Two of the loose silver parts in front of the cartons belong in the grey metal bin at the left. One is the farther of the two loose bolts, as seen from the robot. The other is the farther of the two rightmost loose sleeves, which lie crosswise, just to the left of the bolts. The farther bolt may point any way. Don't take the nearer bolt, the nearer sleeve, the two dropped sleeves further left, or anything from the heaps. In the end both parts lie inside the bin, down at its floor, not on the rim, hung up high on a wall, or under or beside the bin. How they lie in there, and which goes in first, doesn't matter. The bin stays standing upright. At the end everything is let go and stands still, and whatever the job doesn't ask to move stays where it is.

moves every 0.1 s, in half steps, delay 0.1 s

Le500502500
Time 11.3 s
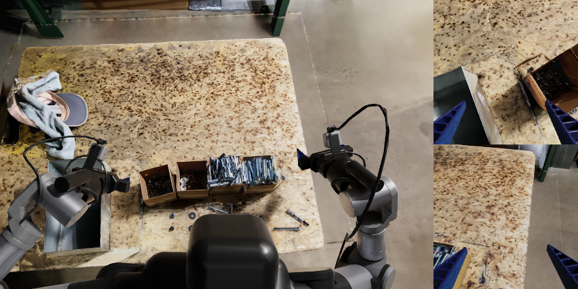C567 R584730351478559578596499528104e612732257 L425734326513584553597501474103e382679237

L498500502500498498500e498506498
L496500504500498496500e498514496
L493498505503496492500e496522496
L495498507503496490500e496530496
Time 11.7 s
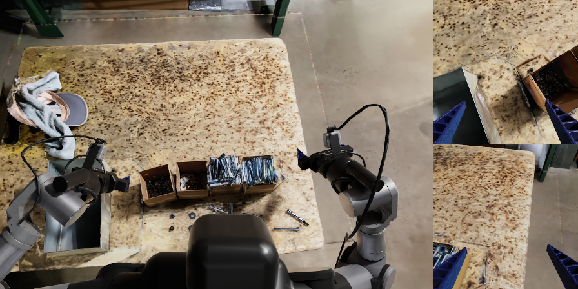C567 R584730351478559578596499528104e612732257 L425734327514583554597499475103e382681236

L499502510501496488500e498536500
L503502512502498486500e498542504
L511504513502498484500e499550508
L520506516502500482500e500558514
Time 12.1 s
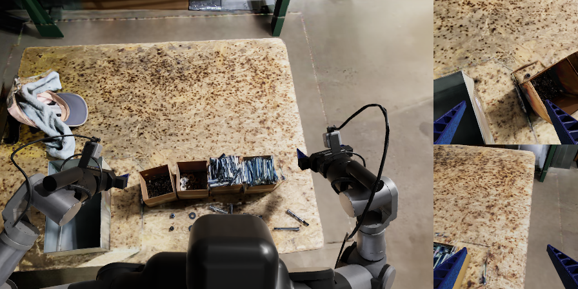C567 R584730351478559578596499528104e612732257 L425734329521581555597491477103e381689236

L530508520500504480500e503562523
L542510521501508478500e506566531
L560512523501512476500e511568540
L576510523499516476500e518568550
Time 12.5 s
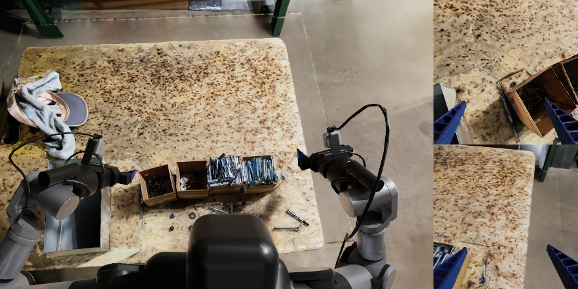C567 R584730351478559578596499528104e612732257 L434736333537576554593475472103e383703243

L590508525499520478500e523564565
L608504523499526478500e532560574
L623500517498532480500e538554585
L636494510500538484500e548544592
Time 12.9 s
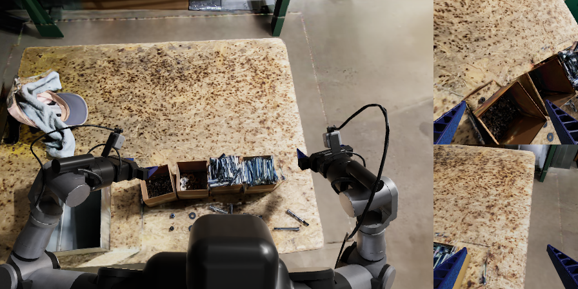C567 R584730351478559578596499528104e612732257 L455737337557569545581461456103e389715257

L647490499501542488500e555532599
L652486488501546492500e562520602
L654484476502548498500e570506605
L651482465504550502500e578494604
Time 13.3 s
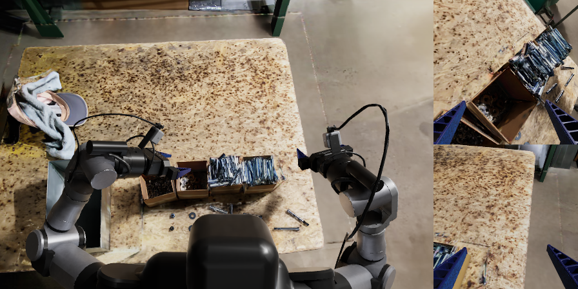C567 R584730351478559578596499528104e612732257 L482735336571565528564458436103e399720274

L645484453507552509500e583482598
L634488443509552513500e588470591
L620494436512552518500e589460581
L604500434514550520500e591454569
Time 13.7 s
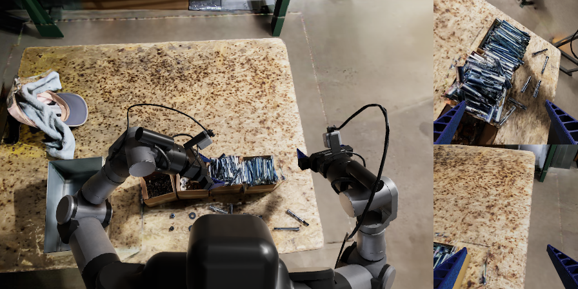C567 R584730351478559578596499528104e612732257 L510732326572569504539465415103e416716293

L588504434515546524500e590448559
L572510436517542526500e587442549
L557516440519540528500e584442538
L544520449519536528500e579444527
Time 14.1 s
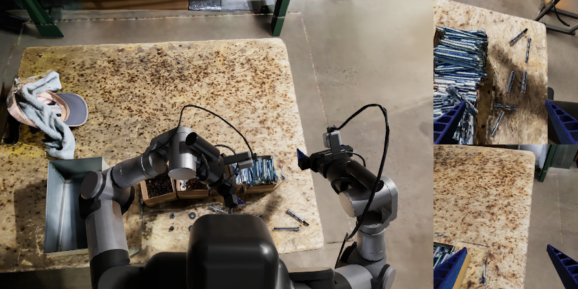C567 R584730351478559578596499528104e612732257 L529734311556582490511481402103e436705305

L533520458519532526500e572446519
L522520466517528526500e563450511
L513520475517522524500e556456507
L508518481516518520500e546462503
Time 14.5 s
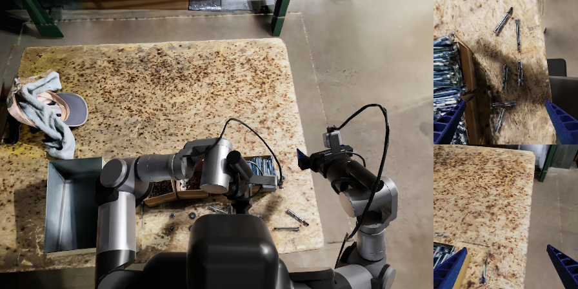C567 R584730351478559578596499528104e612732257 L534738304540591491494493400103e448696309

L504514486512514516500e536470500
L503510492509510511500e526478499
L500506496505506507500e516488500
Le508496499
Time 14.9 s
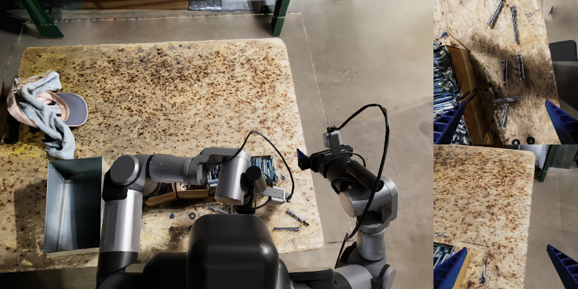C567 R584730351478559578596499528104e612732257 L535740301531595496486500401103e455690309

hold
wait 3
L507540493499500506500e518516498
L521626472500502518500e554552490
L525688445501506526500e579580479
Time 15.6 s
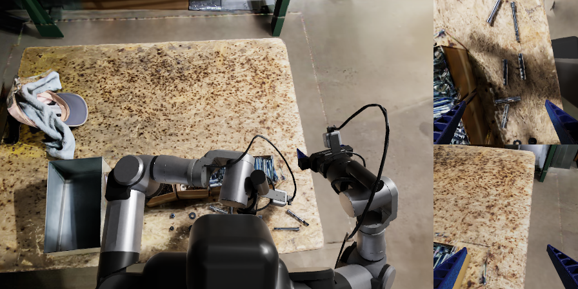C567 R584730351478559578596499528104e612732257 L536747301527596497485501401103e458692309

L513658441503508525500e565568477
L502570470501504510500e530530487
L501514494
hold
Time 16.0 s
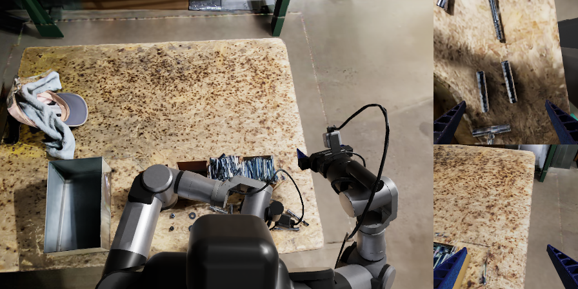C567 R584730351478559578596499528104e612732257 L539771293515599497481500402103e468703306

hold
hold
L501504506500498500480
L502506514500498500480
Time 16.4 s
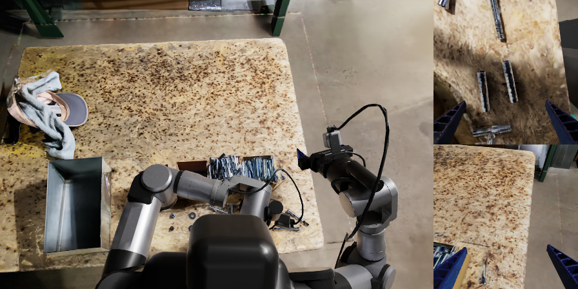C567 R584730351478559578596499528104e612732257 L539771293515599497481500402100e468702306

L502510520500498500468
L500510520500498500478e498486504
L499508512500498500488e500480504
L498506514502500502479
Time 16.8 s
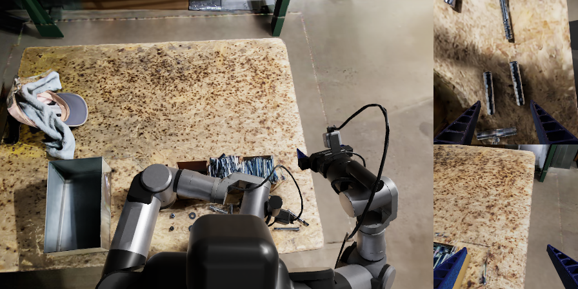C567 R584730351478559578596499528104e612732257 L539772296515599497482500402065e468702306

L500508514500500502480
L501506512500498500488
L501508510500498500487
L501510510500498500488
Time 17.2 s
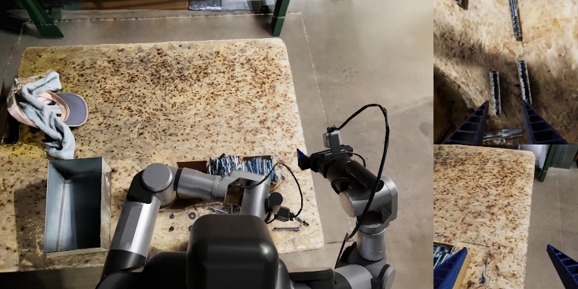C567 R584730351478559578596499528104e612732257 L539774298515599497483500401039e468700306

L501510510500498500493e500490502
L501506506e500486502
L499506510
L499508508
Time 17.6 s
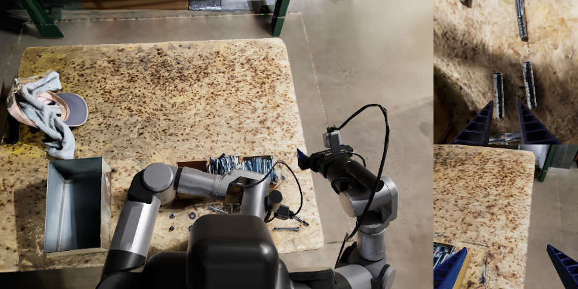C567 R584730351478559578596499528104e612732257 L540775299515599497484500401033e468700306

L499508508
L499508506
L499506506
L500504504e502488502
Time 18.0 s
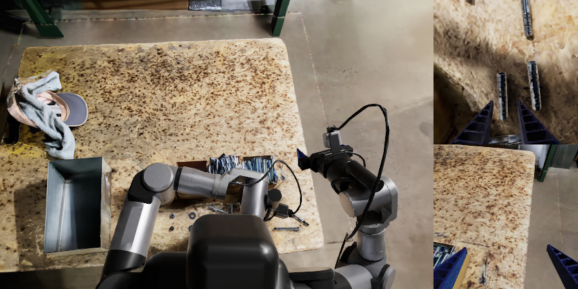C567 R584730351478559578596499528104e612732257 L539776301515599498484500401033e468700306

L500506502e502486502
L499506506
L499508506
L500506504
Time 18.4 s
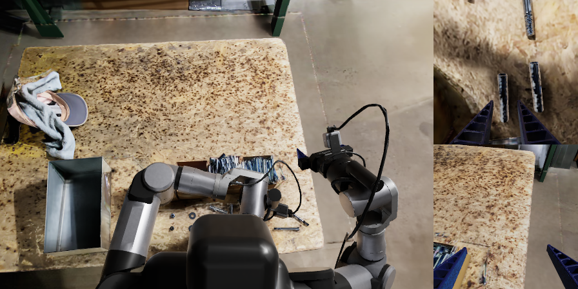C567 R584730351478559578596499528104e612732257 L540778301515599498484500401033e468699306

L500508502
L500506502
L500506502
L502508502
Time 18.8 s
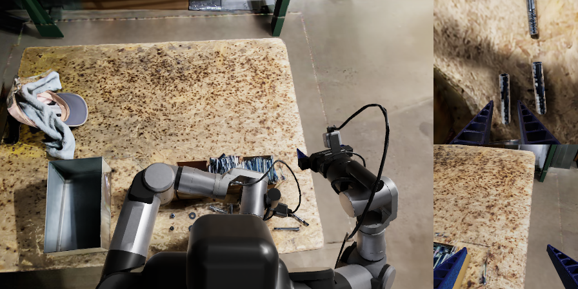C567 R584730351478559578596499528104e612732257 L539779302515599498484500401033e468699306

L500508500e504490500
L500504500500500500468e502488500
L498500504502500500468
L500500502500500500482
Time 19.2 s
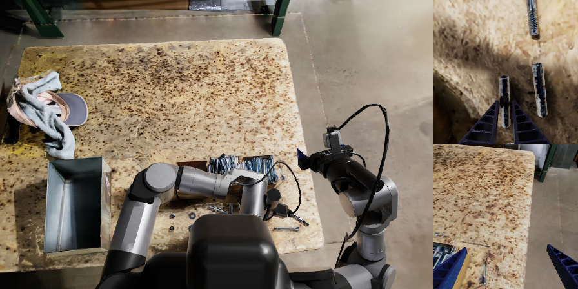C567 R584730351478559578596499528104e612732257 L540780301515599497483500401015e468698306

L500500502500500500490
L500500502500500500490
L500500502500500500490
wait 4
L500476502498498498490e492490503
L497414506495496491490e469466510
L491342507494498483490e444438516
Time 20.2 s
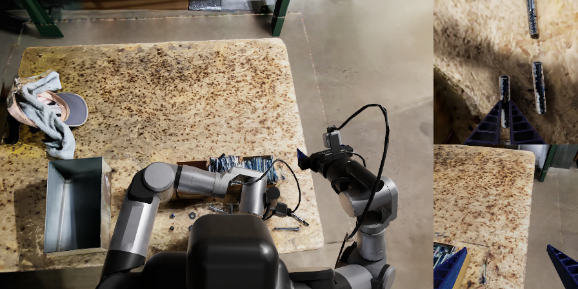C567 R584730351478559578596499528104e612732257 L539773302517598495485498401012e465694307

L481304504498504480490e430424512
L472316497502508480490e435430504
L475376493504506486490e454452501
L487448494503504494490e480480500
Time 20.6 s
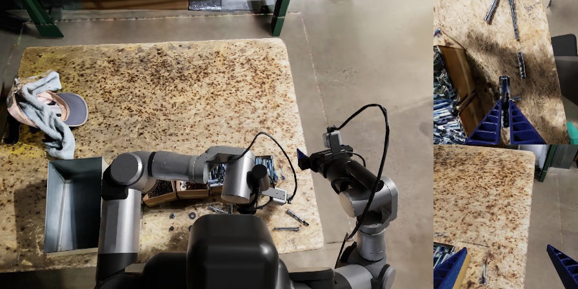C567 R584730351478559578596499528104e612732257 L535742302528596494483499402012e455684309

L496490496
hold
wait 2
L496498504500498500490e496500500
L486498516498492500490e482500500
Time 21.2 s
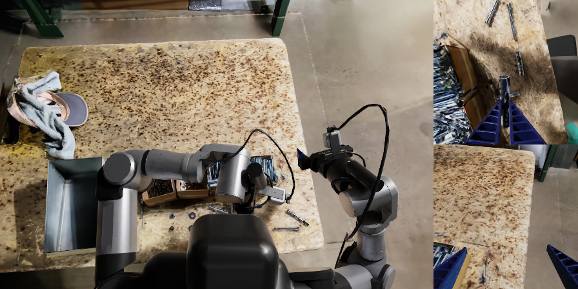C567 R584730351478559578596499528104e612732257 L534738302529595494482500402012e452682309

L468498532496484500490e462500500
L450500548494474497490e442502497
L432500560492466497490e424504493
L414502566490462497490e411504487
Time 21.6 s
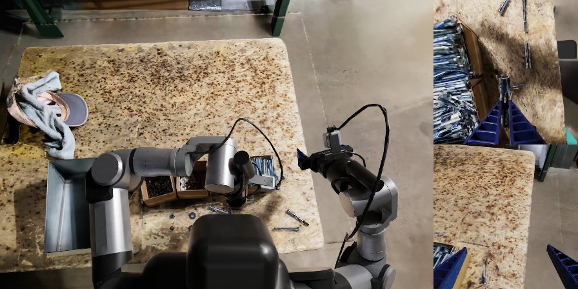C567 R584730351478559578596499528104e612732257 L525738309531595496495497400012e443682308

L397504568490456497490e400502478
L379508568490450499490e391502467
L364510562490446499490e389500455
L349512555490444499490e386496440
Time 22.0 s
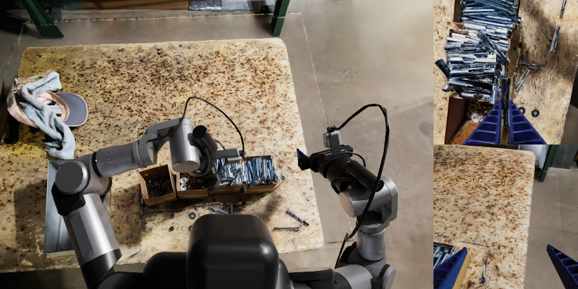C567 R584730351478559578596499528104e612732257 L503739323533594500528490404012e423682302

L336512543490442501490e390490427
L328510528490440503490e399484414
L323508513489438505490e409476405
L321506497491438505490e422470396
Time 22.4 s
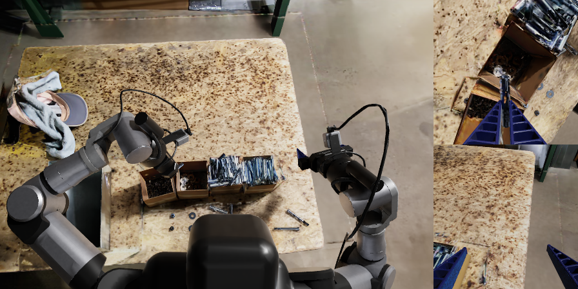C567 R584730351478559578596499528104e612732257 L468740331530595506565484425012e401679287

L325502481493440507490e435464390
L331496468493442509490e453458390
L342490457495446511490e468452394
L355486449495448511490e482450397
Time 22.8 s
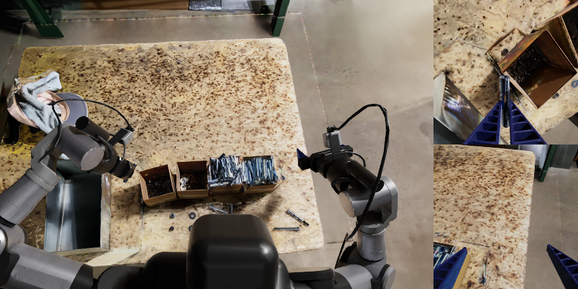C567 R584730351478559578596499528104e612732257 L432740327521597513591486460012e389671264

L370482442497452512490e493452405
L386476444499458512490e504454414
L406474447499464512490e512454429
L421476452499468512490e517458444
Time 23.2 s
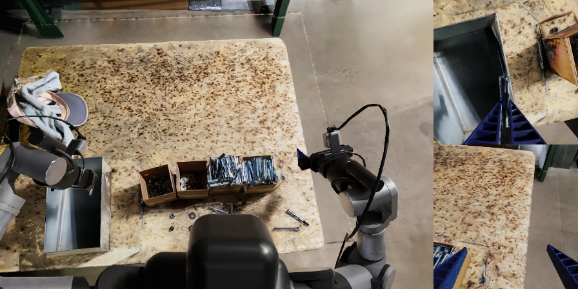C567 R584730351478559578596499528104e612732257 L406736316508599515599494492012e387662245

L440478461499474510490e515468455
L457484469499482506490e514476469
L476490481500490504490e508486481
L491496493e503494494
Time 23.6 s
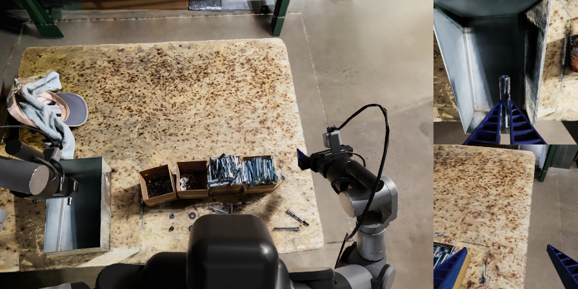C567 R584730351478559578596499528104e612732257 L395732308499599515600500508012e390656237

hold
hold
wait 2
L496512504e500502504
L489546511500498502490e496504516
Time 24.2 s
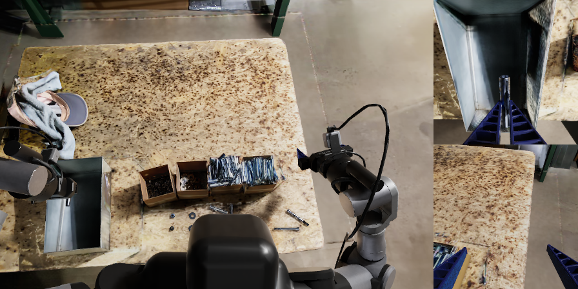C567 R584730351478559578596499528104e612732257 L394732308498599515600500509012e390655237

L482590516500496504490e492510531
L479628510e489518541
L482648496e487526543
L491652477496502500490e487532539
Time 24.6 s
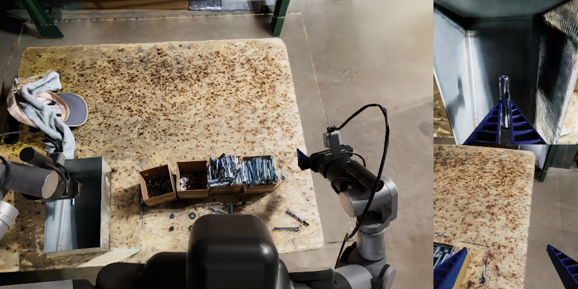C567 R584730351478559578596499528104e612732257 L390751311496599516599503510012e389658242

L502638464496502496490e487534529
L509610461497502494490e490528519
L506568468e495518511
L506528485e498508504
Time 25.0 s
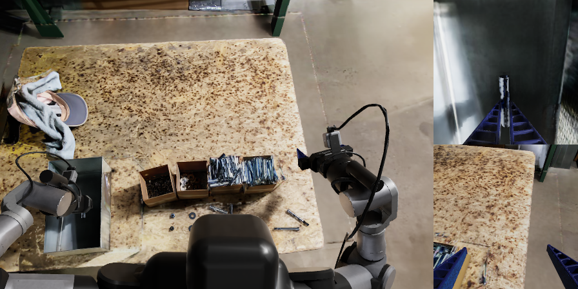C567 R584730351478559578596499528104e612732257 L390776305498599515600501509012e387663247

L504506498
hold
hold
hold
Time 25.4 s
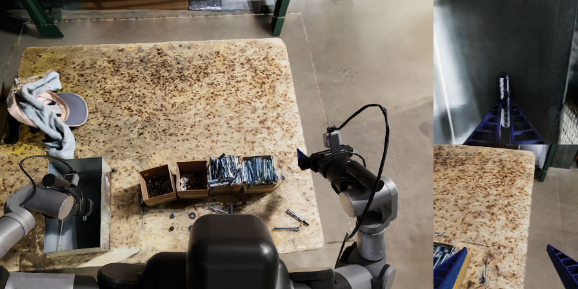C567 R584730351478559578596499528104e612732257 L390778304498599515600501509012e386664248

hold
L500500502500500498532
L500500502500500498532
L498500502500500500524
L500500500500500500506
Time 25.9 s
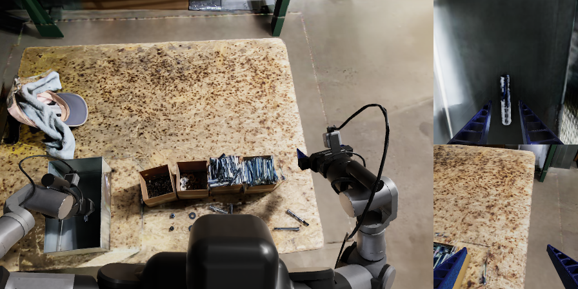C567 R584730351478559578596499528104e612732257 L391778305499599515600500509039e386664248

hold
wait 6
L496484502e502490496
L495444507500498502500e512468485
L496396514e523444475
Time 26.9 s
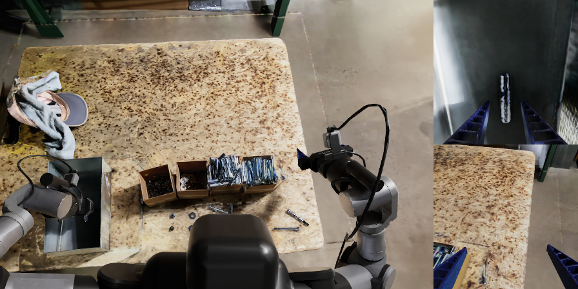C567 R584730351478559578596499528104e612732257 L390775304499599514600500510042e387662247

L509364513e532432464
L520360504e539432458
L529382497e537444460
L525424497502504500500e525466473
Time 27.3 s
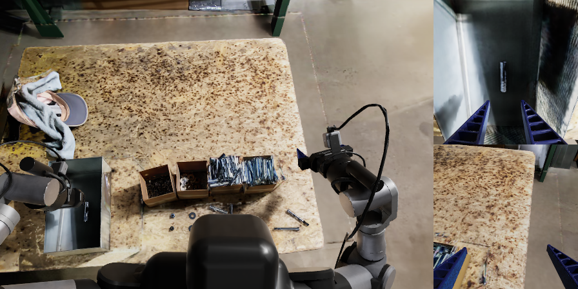C567 R584730351478559578596499528104e612732257 L393747305498599514599500511042e394650240

L512470497e509486489
L502494498
hold
hold
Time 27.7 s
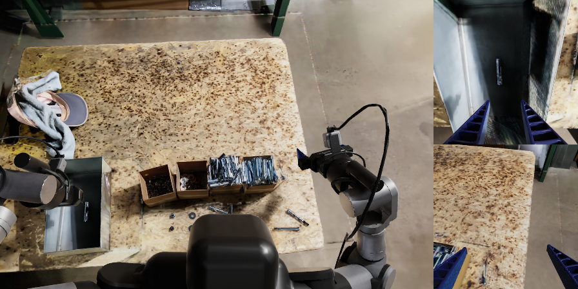C567 R584730351478559578596499528104e612732257 L395743305499599515600500509042e396647238

hold
L525500511501500494500e495506505
L590496537507502477500e486520516
L676480561511504455500e474536529
L744450563511506437500e467552542
L779412541507512426500e466564552
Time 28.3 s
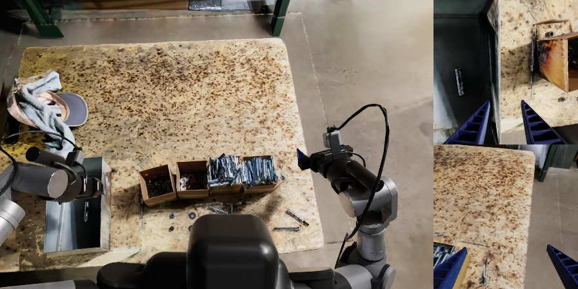C567 R584730351478559578596499528104e612732257 L420740313522596520597476508042e392652242

L780376503501516424500e471568557
L748352465495518427500e477568556
L695350438491520437500e486560549
L635374435491518453500e491552541
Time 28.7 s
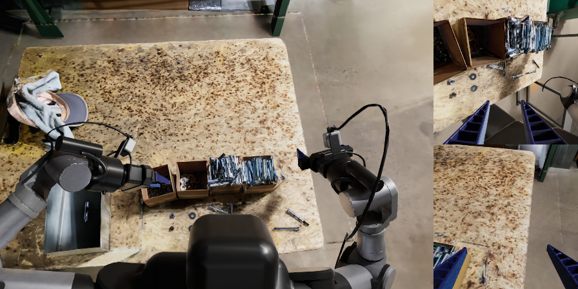C567 R584730351478559578596499528104e612732257 L473715312568572514572431502042e387665252

L585408446492514467500e495540528
L533460476498508486500e499516512
L504494496
hold
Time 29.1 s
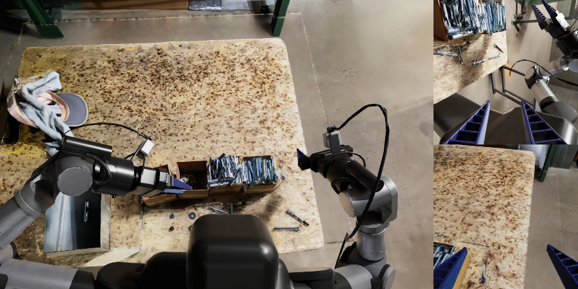C567 R584730351478559578596499528104e612732257 L487701304581558505558419500042e386671257

hold
hold
R500504484495496495494
R500508468491492493494
R501512456487488490487
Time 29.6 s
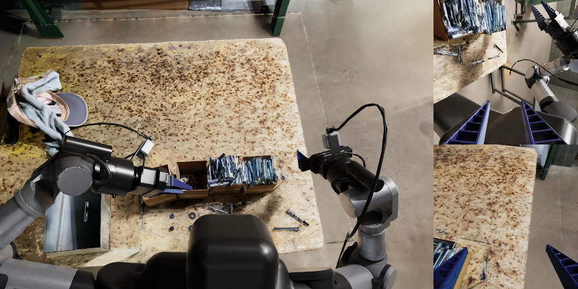C567 R584731349477561576595498531100e613730256 L487701304581558505558419500042e386671257

R502518450485486488490e540456465
R502520448486486486486e545448457
R504524448484488486490
R502526450484486486486
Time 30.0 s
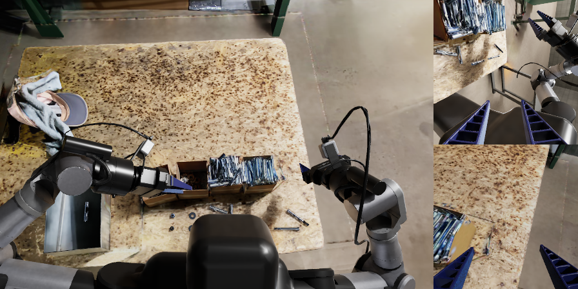C567 R583734339475570567591494540083e620723250 L487701304581558505558419500042e386671257

R502526450486486486490e524460469
R502528450485486488486e527454463
R504530450484486486490
R502532452483488488486
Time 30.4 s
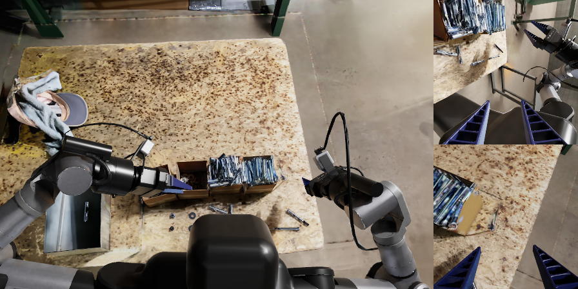C567 R584740329476580556586491550066e624716245 L487701304581558505558419500042e386671257

R500532452483486488490e515462478
R500534452483486488486e517454476
R501536454484486486490
R499536454484486486486
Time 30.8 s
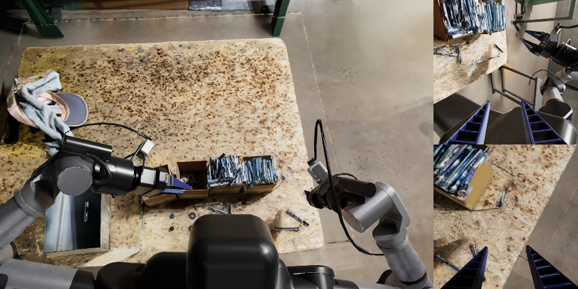C567 R584747318479588542579490561046e627709241 L487701304581558505558419500042e386671257

R499536454483486488490
R499538454483484488490e510460487
R501538454483484488495e511452489
R501540454484486486500
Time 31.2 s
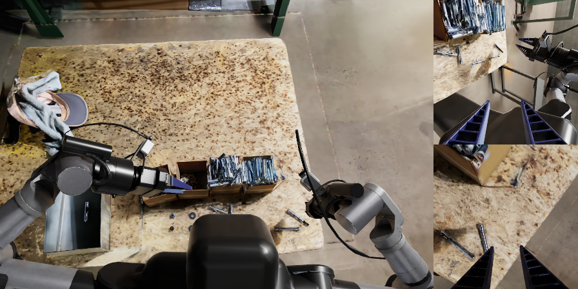C567 R584754309483594530571490570033e628704240 L487701304581558505558419500042e386671257

R499540456483486488500
R499524474491492493500
R500520480493492493500e504474504
R501524478491490493500e505466509
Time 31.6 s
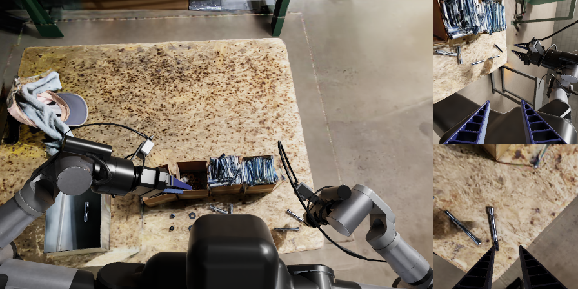C567 R584760303487597522566492575033e629700240 L487701304581558505558419500042e386671257

R501526474489492493500
R500516484495496495500
R499512490498496498500
R499514492498498498500
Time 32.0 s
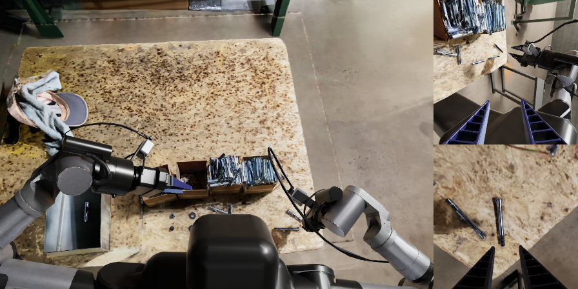C567 R584764299490598516562493578033e630696242 L487701304581558505558419500042e386671257

R499516490
R499512492498498498500
R499510492
R499510494498498500500
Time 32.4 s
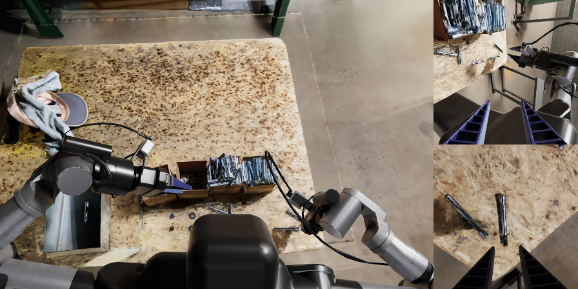C567 R584766298491598515561493579033e629696241 L487701304581558505558419500042e386671257

R499510494
R499510494498498500500
R498506496
hold
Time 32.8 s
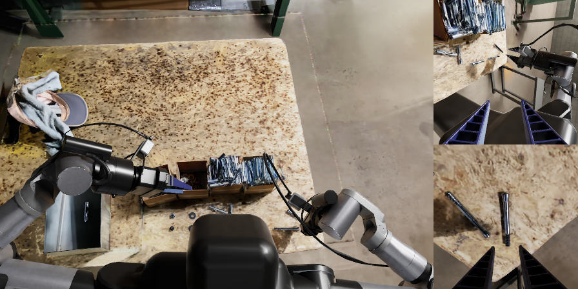C567 R584768296492599514560494580033e629696241 L487701304581558505558419500042e386671257

hold
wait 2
R497518506500498500495
R493536511500498500495
R495542507498498500495
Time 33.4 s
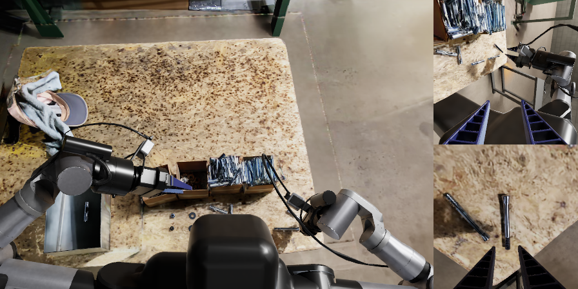C567 R583771297492599514559494580030e629697242 L487701304581558505558419500042e386671257

R495538505
R496530504
R496526502
R498518500
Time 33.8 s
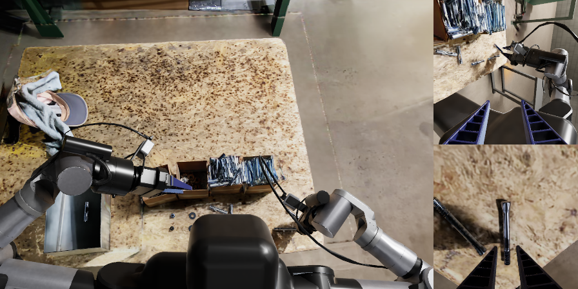C567 R583778299492599513558494581026e629701244 L487701304581558505558419500042e386671257

R500512498
R500506500500500500474
R500504498500500500474
R500502500500500500487
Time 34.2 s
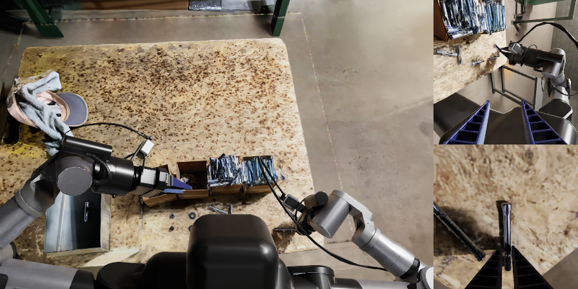C567 R583779299492599513558494581012e628702244 L487701304581558505558419500042e386671257

R500502500500500500491
R500502500500500500491
R500502498500502500491
R500490498
R498480498
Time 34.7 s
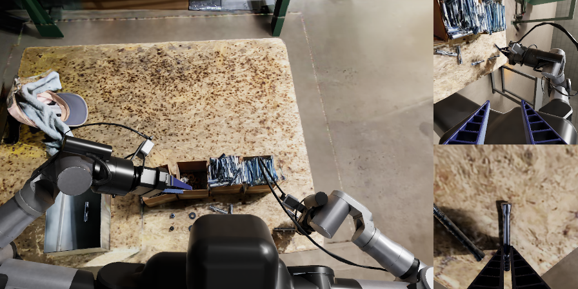C567 R582779299492599514559494581010e629701244 L487701304581558505558419500042e386671257

R498462496
R497450492
R493438487
R490432485
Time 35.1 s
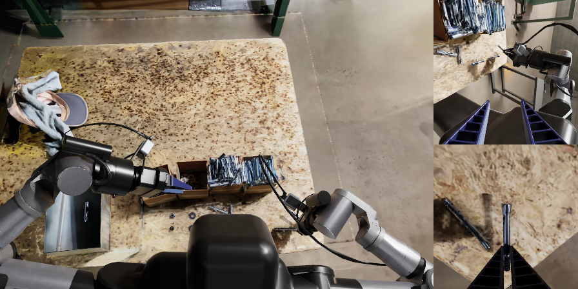C567 R581771297491599513559494581010e629697244 L487701304581558505558419500042e386671257

R495458491
R502486500
hold
hold
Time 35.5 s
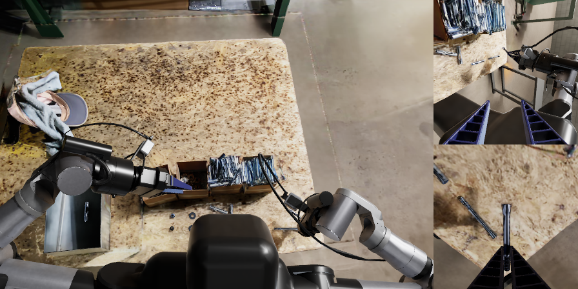C567 R580764296492599514559494581010e630693245 L487701304581558505558419500042e386671257

hold
R482488496495504505491
R462476494493510511491
R440458499492518519491
R426448499489522523491
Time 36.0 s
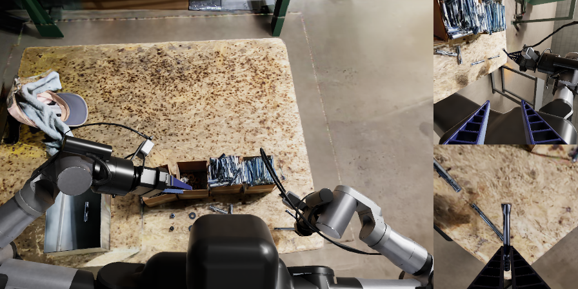C567 R575761294486599510563501577010e629692247 L487701304581558505558419500042e386671257

R419442505491522525491
R419444507491522525491
R417444506489522525491
R417442506489522525491
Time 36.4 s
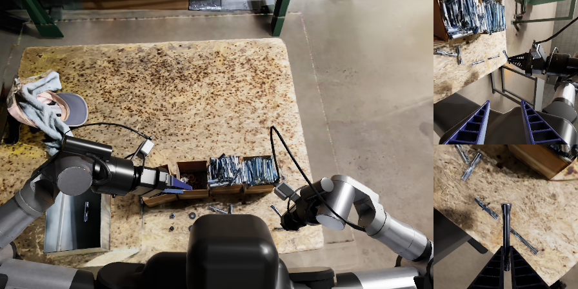C567 R558749294470595505574520564010e628690256 L487701304581558505558419500042e386671257

R415442506489522525491
R415444506489522527491
R415444506489522527491
R415442506487522527491
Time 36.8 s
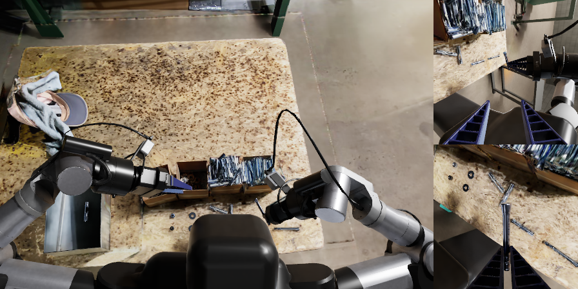C567 R539736295452588504579541546010e625691266 L487701304581558505558419500042e386671257

R415442504489522527491
R415442504489522525491
R415444502489520525491
R415442502489520527491
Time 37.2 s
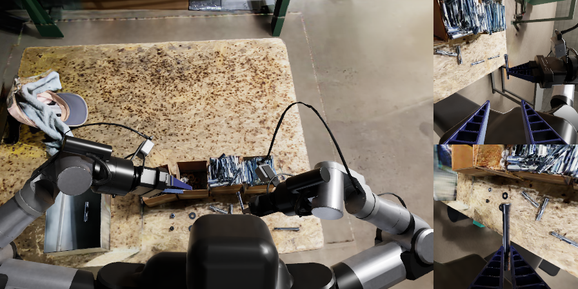C567 R523726296439579505576557530010e621692273 L487701304581558505558419500042e386671257

R415444500487522527491
R416444498487522525491
R416444498489520525491
R416444496491520525491
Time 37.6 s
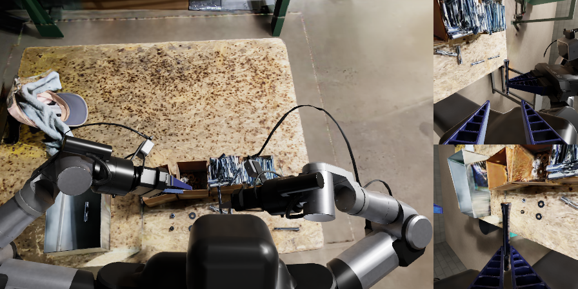C567 R506714297426567510568573511010e616692281 L487701304581558505558419500042e386671257

R424450493492514519491
R430454492494508513491e449488554
R442460495497504506491
R454466495
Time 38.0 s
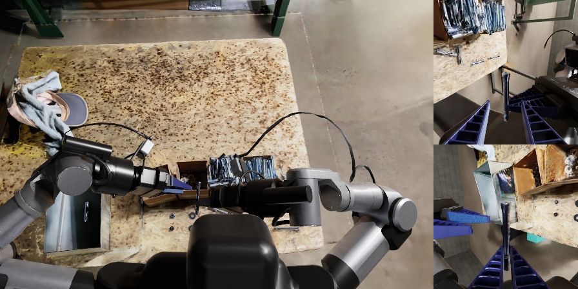C567 R491704296420558515559581500010e608689290 L487701304581558505558419500042e386671257

R468476498
R476484499
R488492499
R496496500
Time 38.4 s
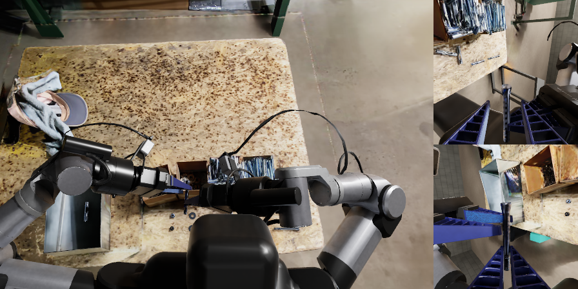C567 R485700295420558515559581500010e601686296 L487701304581558505558419500042e386671257

hold
hold
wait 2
L500500500500500500460
L500500500500500500460
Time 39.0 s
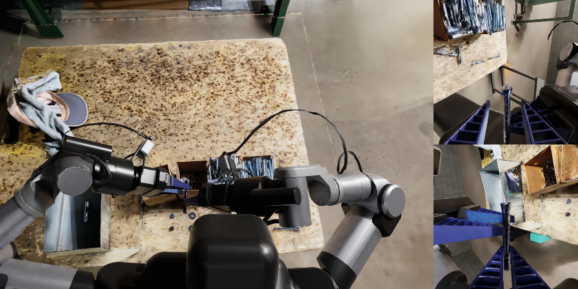C567 R485700296420558515559581500010e601685296 L487701304581558505558419500035e386671257

L500500500500500500472
L500502500500500502490
L500502500500500502490
L500502500500500500490
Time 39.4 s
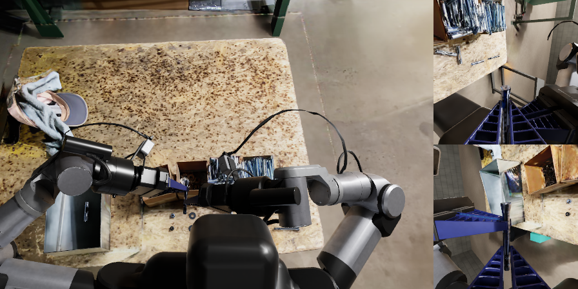C567 R485700296420558515559581500010e601685296 L487700304581558505558419500011e386671257

hold
hold
hold
hold
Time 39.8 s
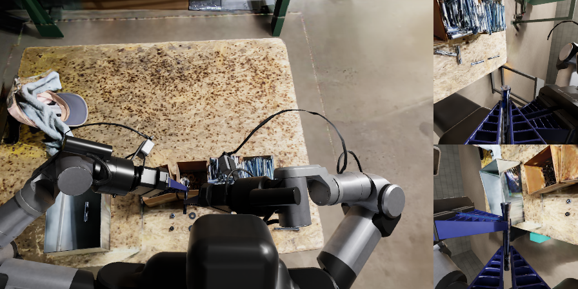C567 R485700296420558515559581500010e601685296 L487700304581558505558419500011e386671257

R498500500502500500519
R498500500502500500519
R500500498500500500515
hold
hold
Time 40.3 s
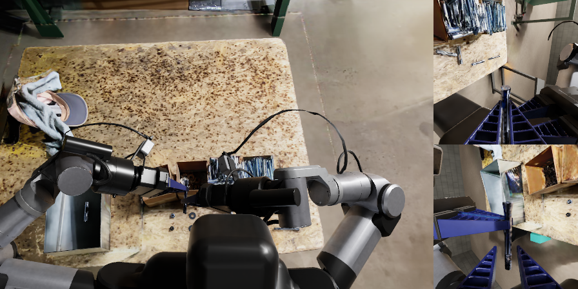C567 R485699295420558515558581500028e601685296 L487701304581558505558419500011e386671257

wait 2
R508496499
R516490498
R530478498
R539470497
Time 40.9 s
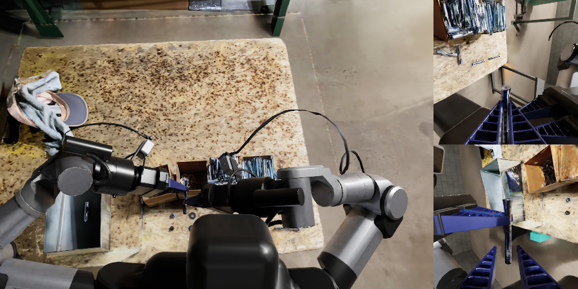C567 R487698294420558514559581500028e603684295 L487701304581558505558419500011e386671257

R547458497
R551450496
R553444496
R553444496
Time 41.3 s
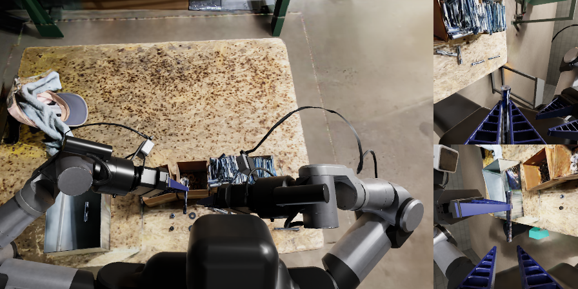C567 R497689292420558514559581500028e608682290 L487701304581558505558419500011e386671257

R530466502
R509488505
hold
hold
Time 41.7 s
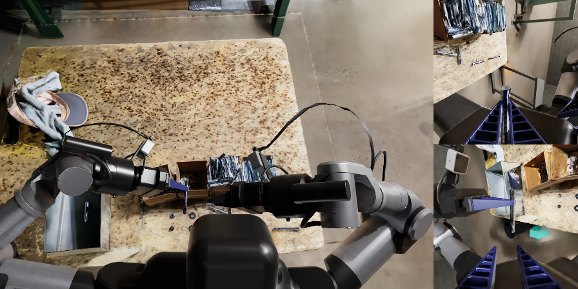C567 R502684292420558515559581500028e611680287 L487701304581558505558419500011e386671257

L491508507502500502490e500496498
L465532524503496510490e501488490
L428564548505490523490e502478482
L386592559506488533490e505468474
L349608555503488541490e507460471
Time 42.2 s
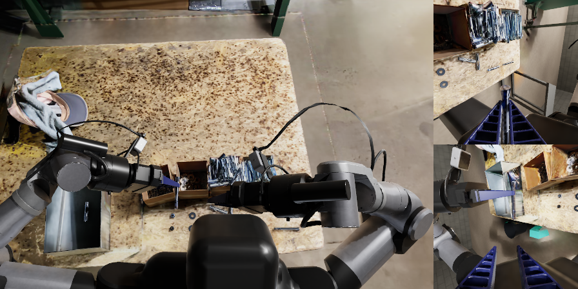C567 R502684292420558515559581500028e611680286 L474713312572569511569428499011e387667253

L312614540501488546490e510460467
L289608515496490550490e514456465
L278594486492490549490e516456466
L285574463488492547490e518460468
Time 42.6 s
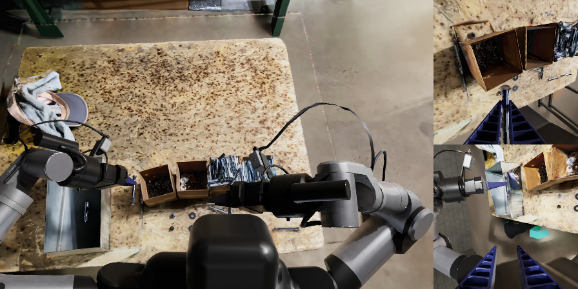C567 R502684292420558515559581500028e611680286 L438732316547587514588452502011e389659248

L311548447487494541490e517466474
L353528446488496531491e514472480
L410514461492496517491e510482487
L464506484495498507491e504494496
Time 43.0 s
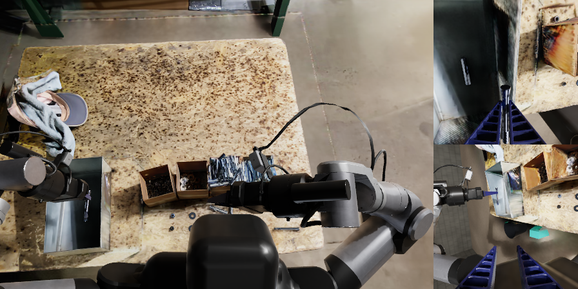C567 R502684292420558515559581500028e611680286 L405741307523597508597476507011e392653243

L490502497
hold
hold
hold
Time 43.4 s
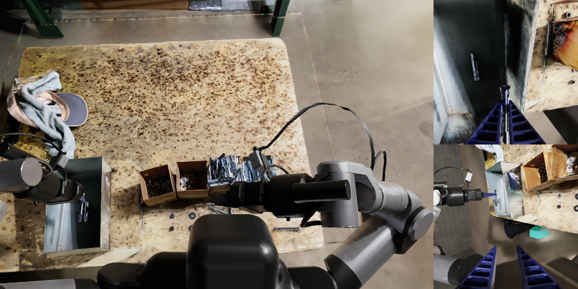C567 R502684292420558515559581500028e611680286 L402742305521598507597478508011e392653243

L494522501e497504506
L486576502e487522521
L481636494e478544534
L481666472e474558533
L489654456e477556523
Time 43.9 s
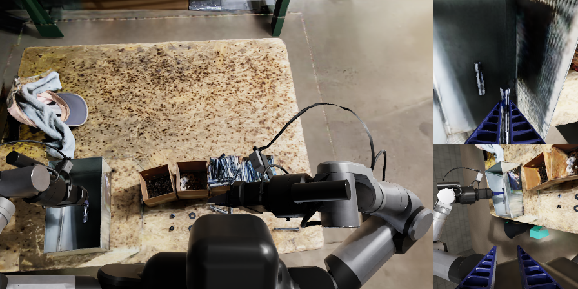C567 R502684292420558515559581500028e611680286 L399760306521598508597479508011e389658247

L495604461e484540512
L500544480e494516503
L500508498
hold
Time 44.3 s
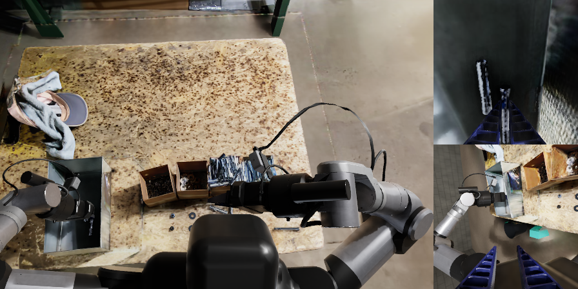C567 R502684292420558515559581500028e611680286 L397778300521598506597478509011e386665250

hold
hold
L500500500502500500519
L500500500502500500519
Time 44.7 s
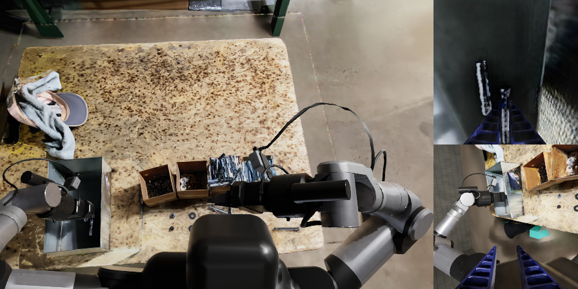C567 R502684292420558515559581500028e611680286 L398778300521598507597478508012e386665250

L500500496500498500515
hold
hold
hold
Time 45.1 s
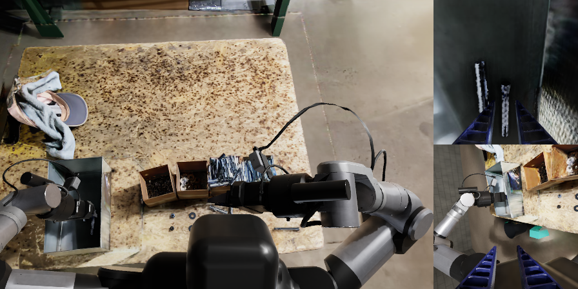C567 R502684292420558515559581500028e611680286 L398778300521597508597478509028e387664249

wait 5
L500478504e504490498
L503426512498502500500e515460490
L508370517e531430475
L517340512e541418459
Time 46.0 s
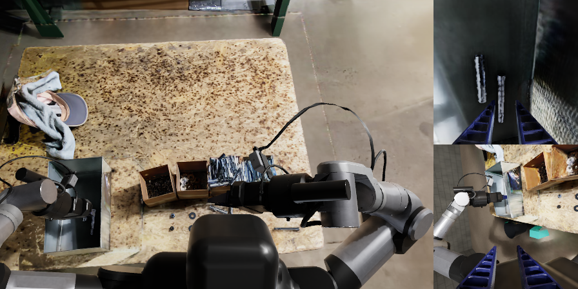C567 R502684292420558515559581500028e611680286 L398764301521598506597478510028e390657247

L524352499e542430449
L521400492e529456459
L510458497e512484481
L504492500
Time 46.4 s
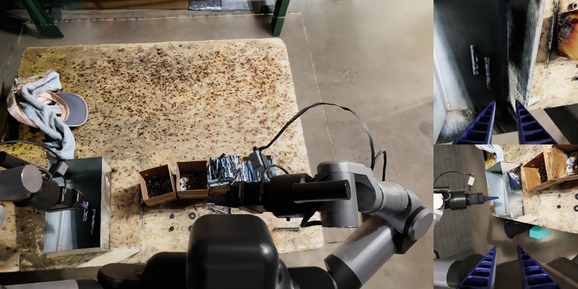C567 R502684292420558515559581500028e611680286 L402743300521598506597479509028e396647241

hold
hold
hold
hold
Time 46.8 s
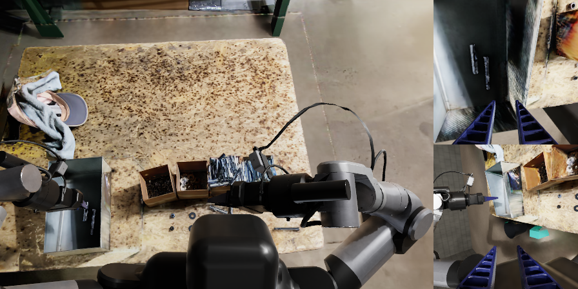C567 R502684292420558515559581500028e611680286 L402743300521598506597479509028e396647240

hold
hold
hold
hold
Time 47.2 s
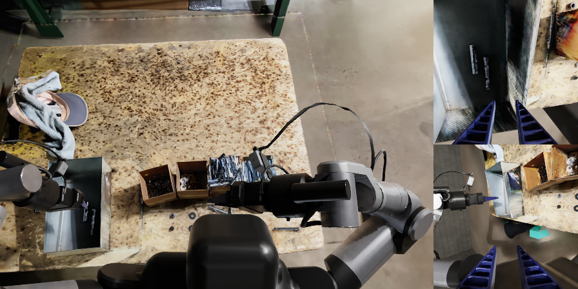C567 R502684292420558515559581500028e611680286 L402743300521598506597478509028e396647240

hold
hold
hold
hold
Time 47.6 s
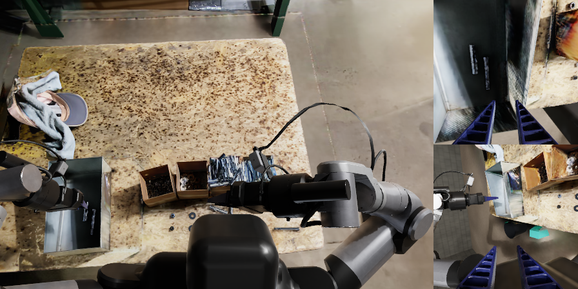C567 R502684292420558515559581500028e611680286 L402743300521598506597478508028e396647240

done
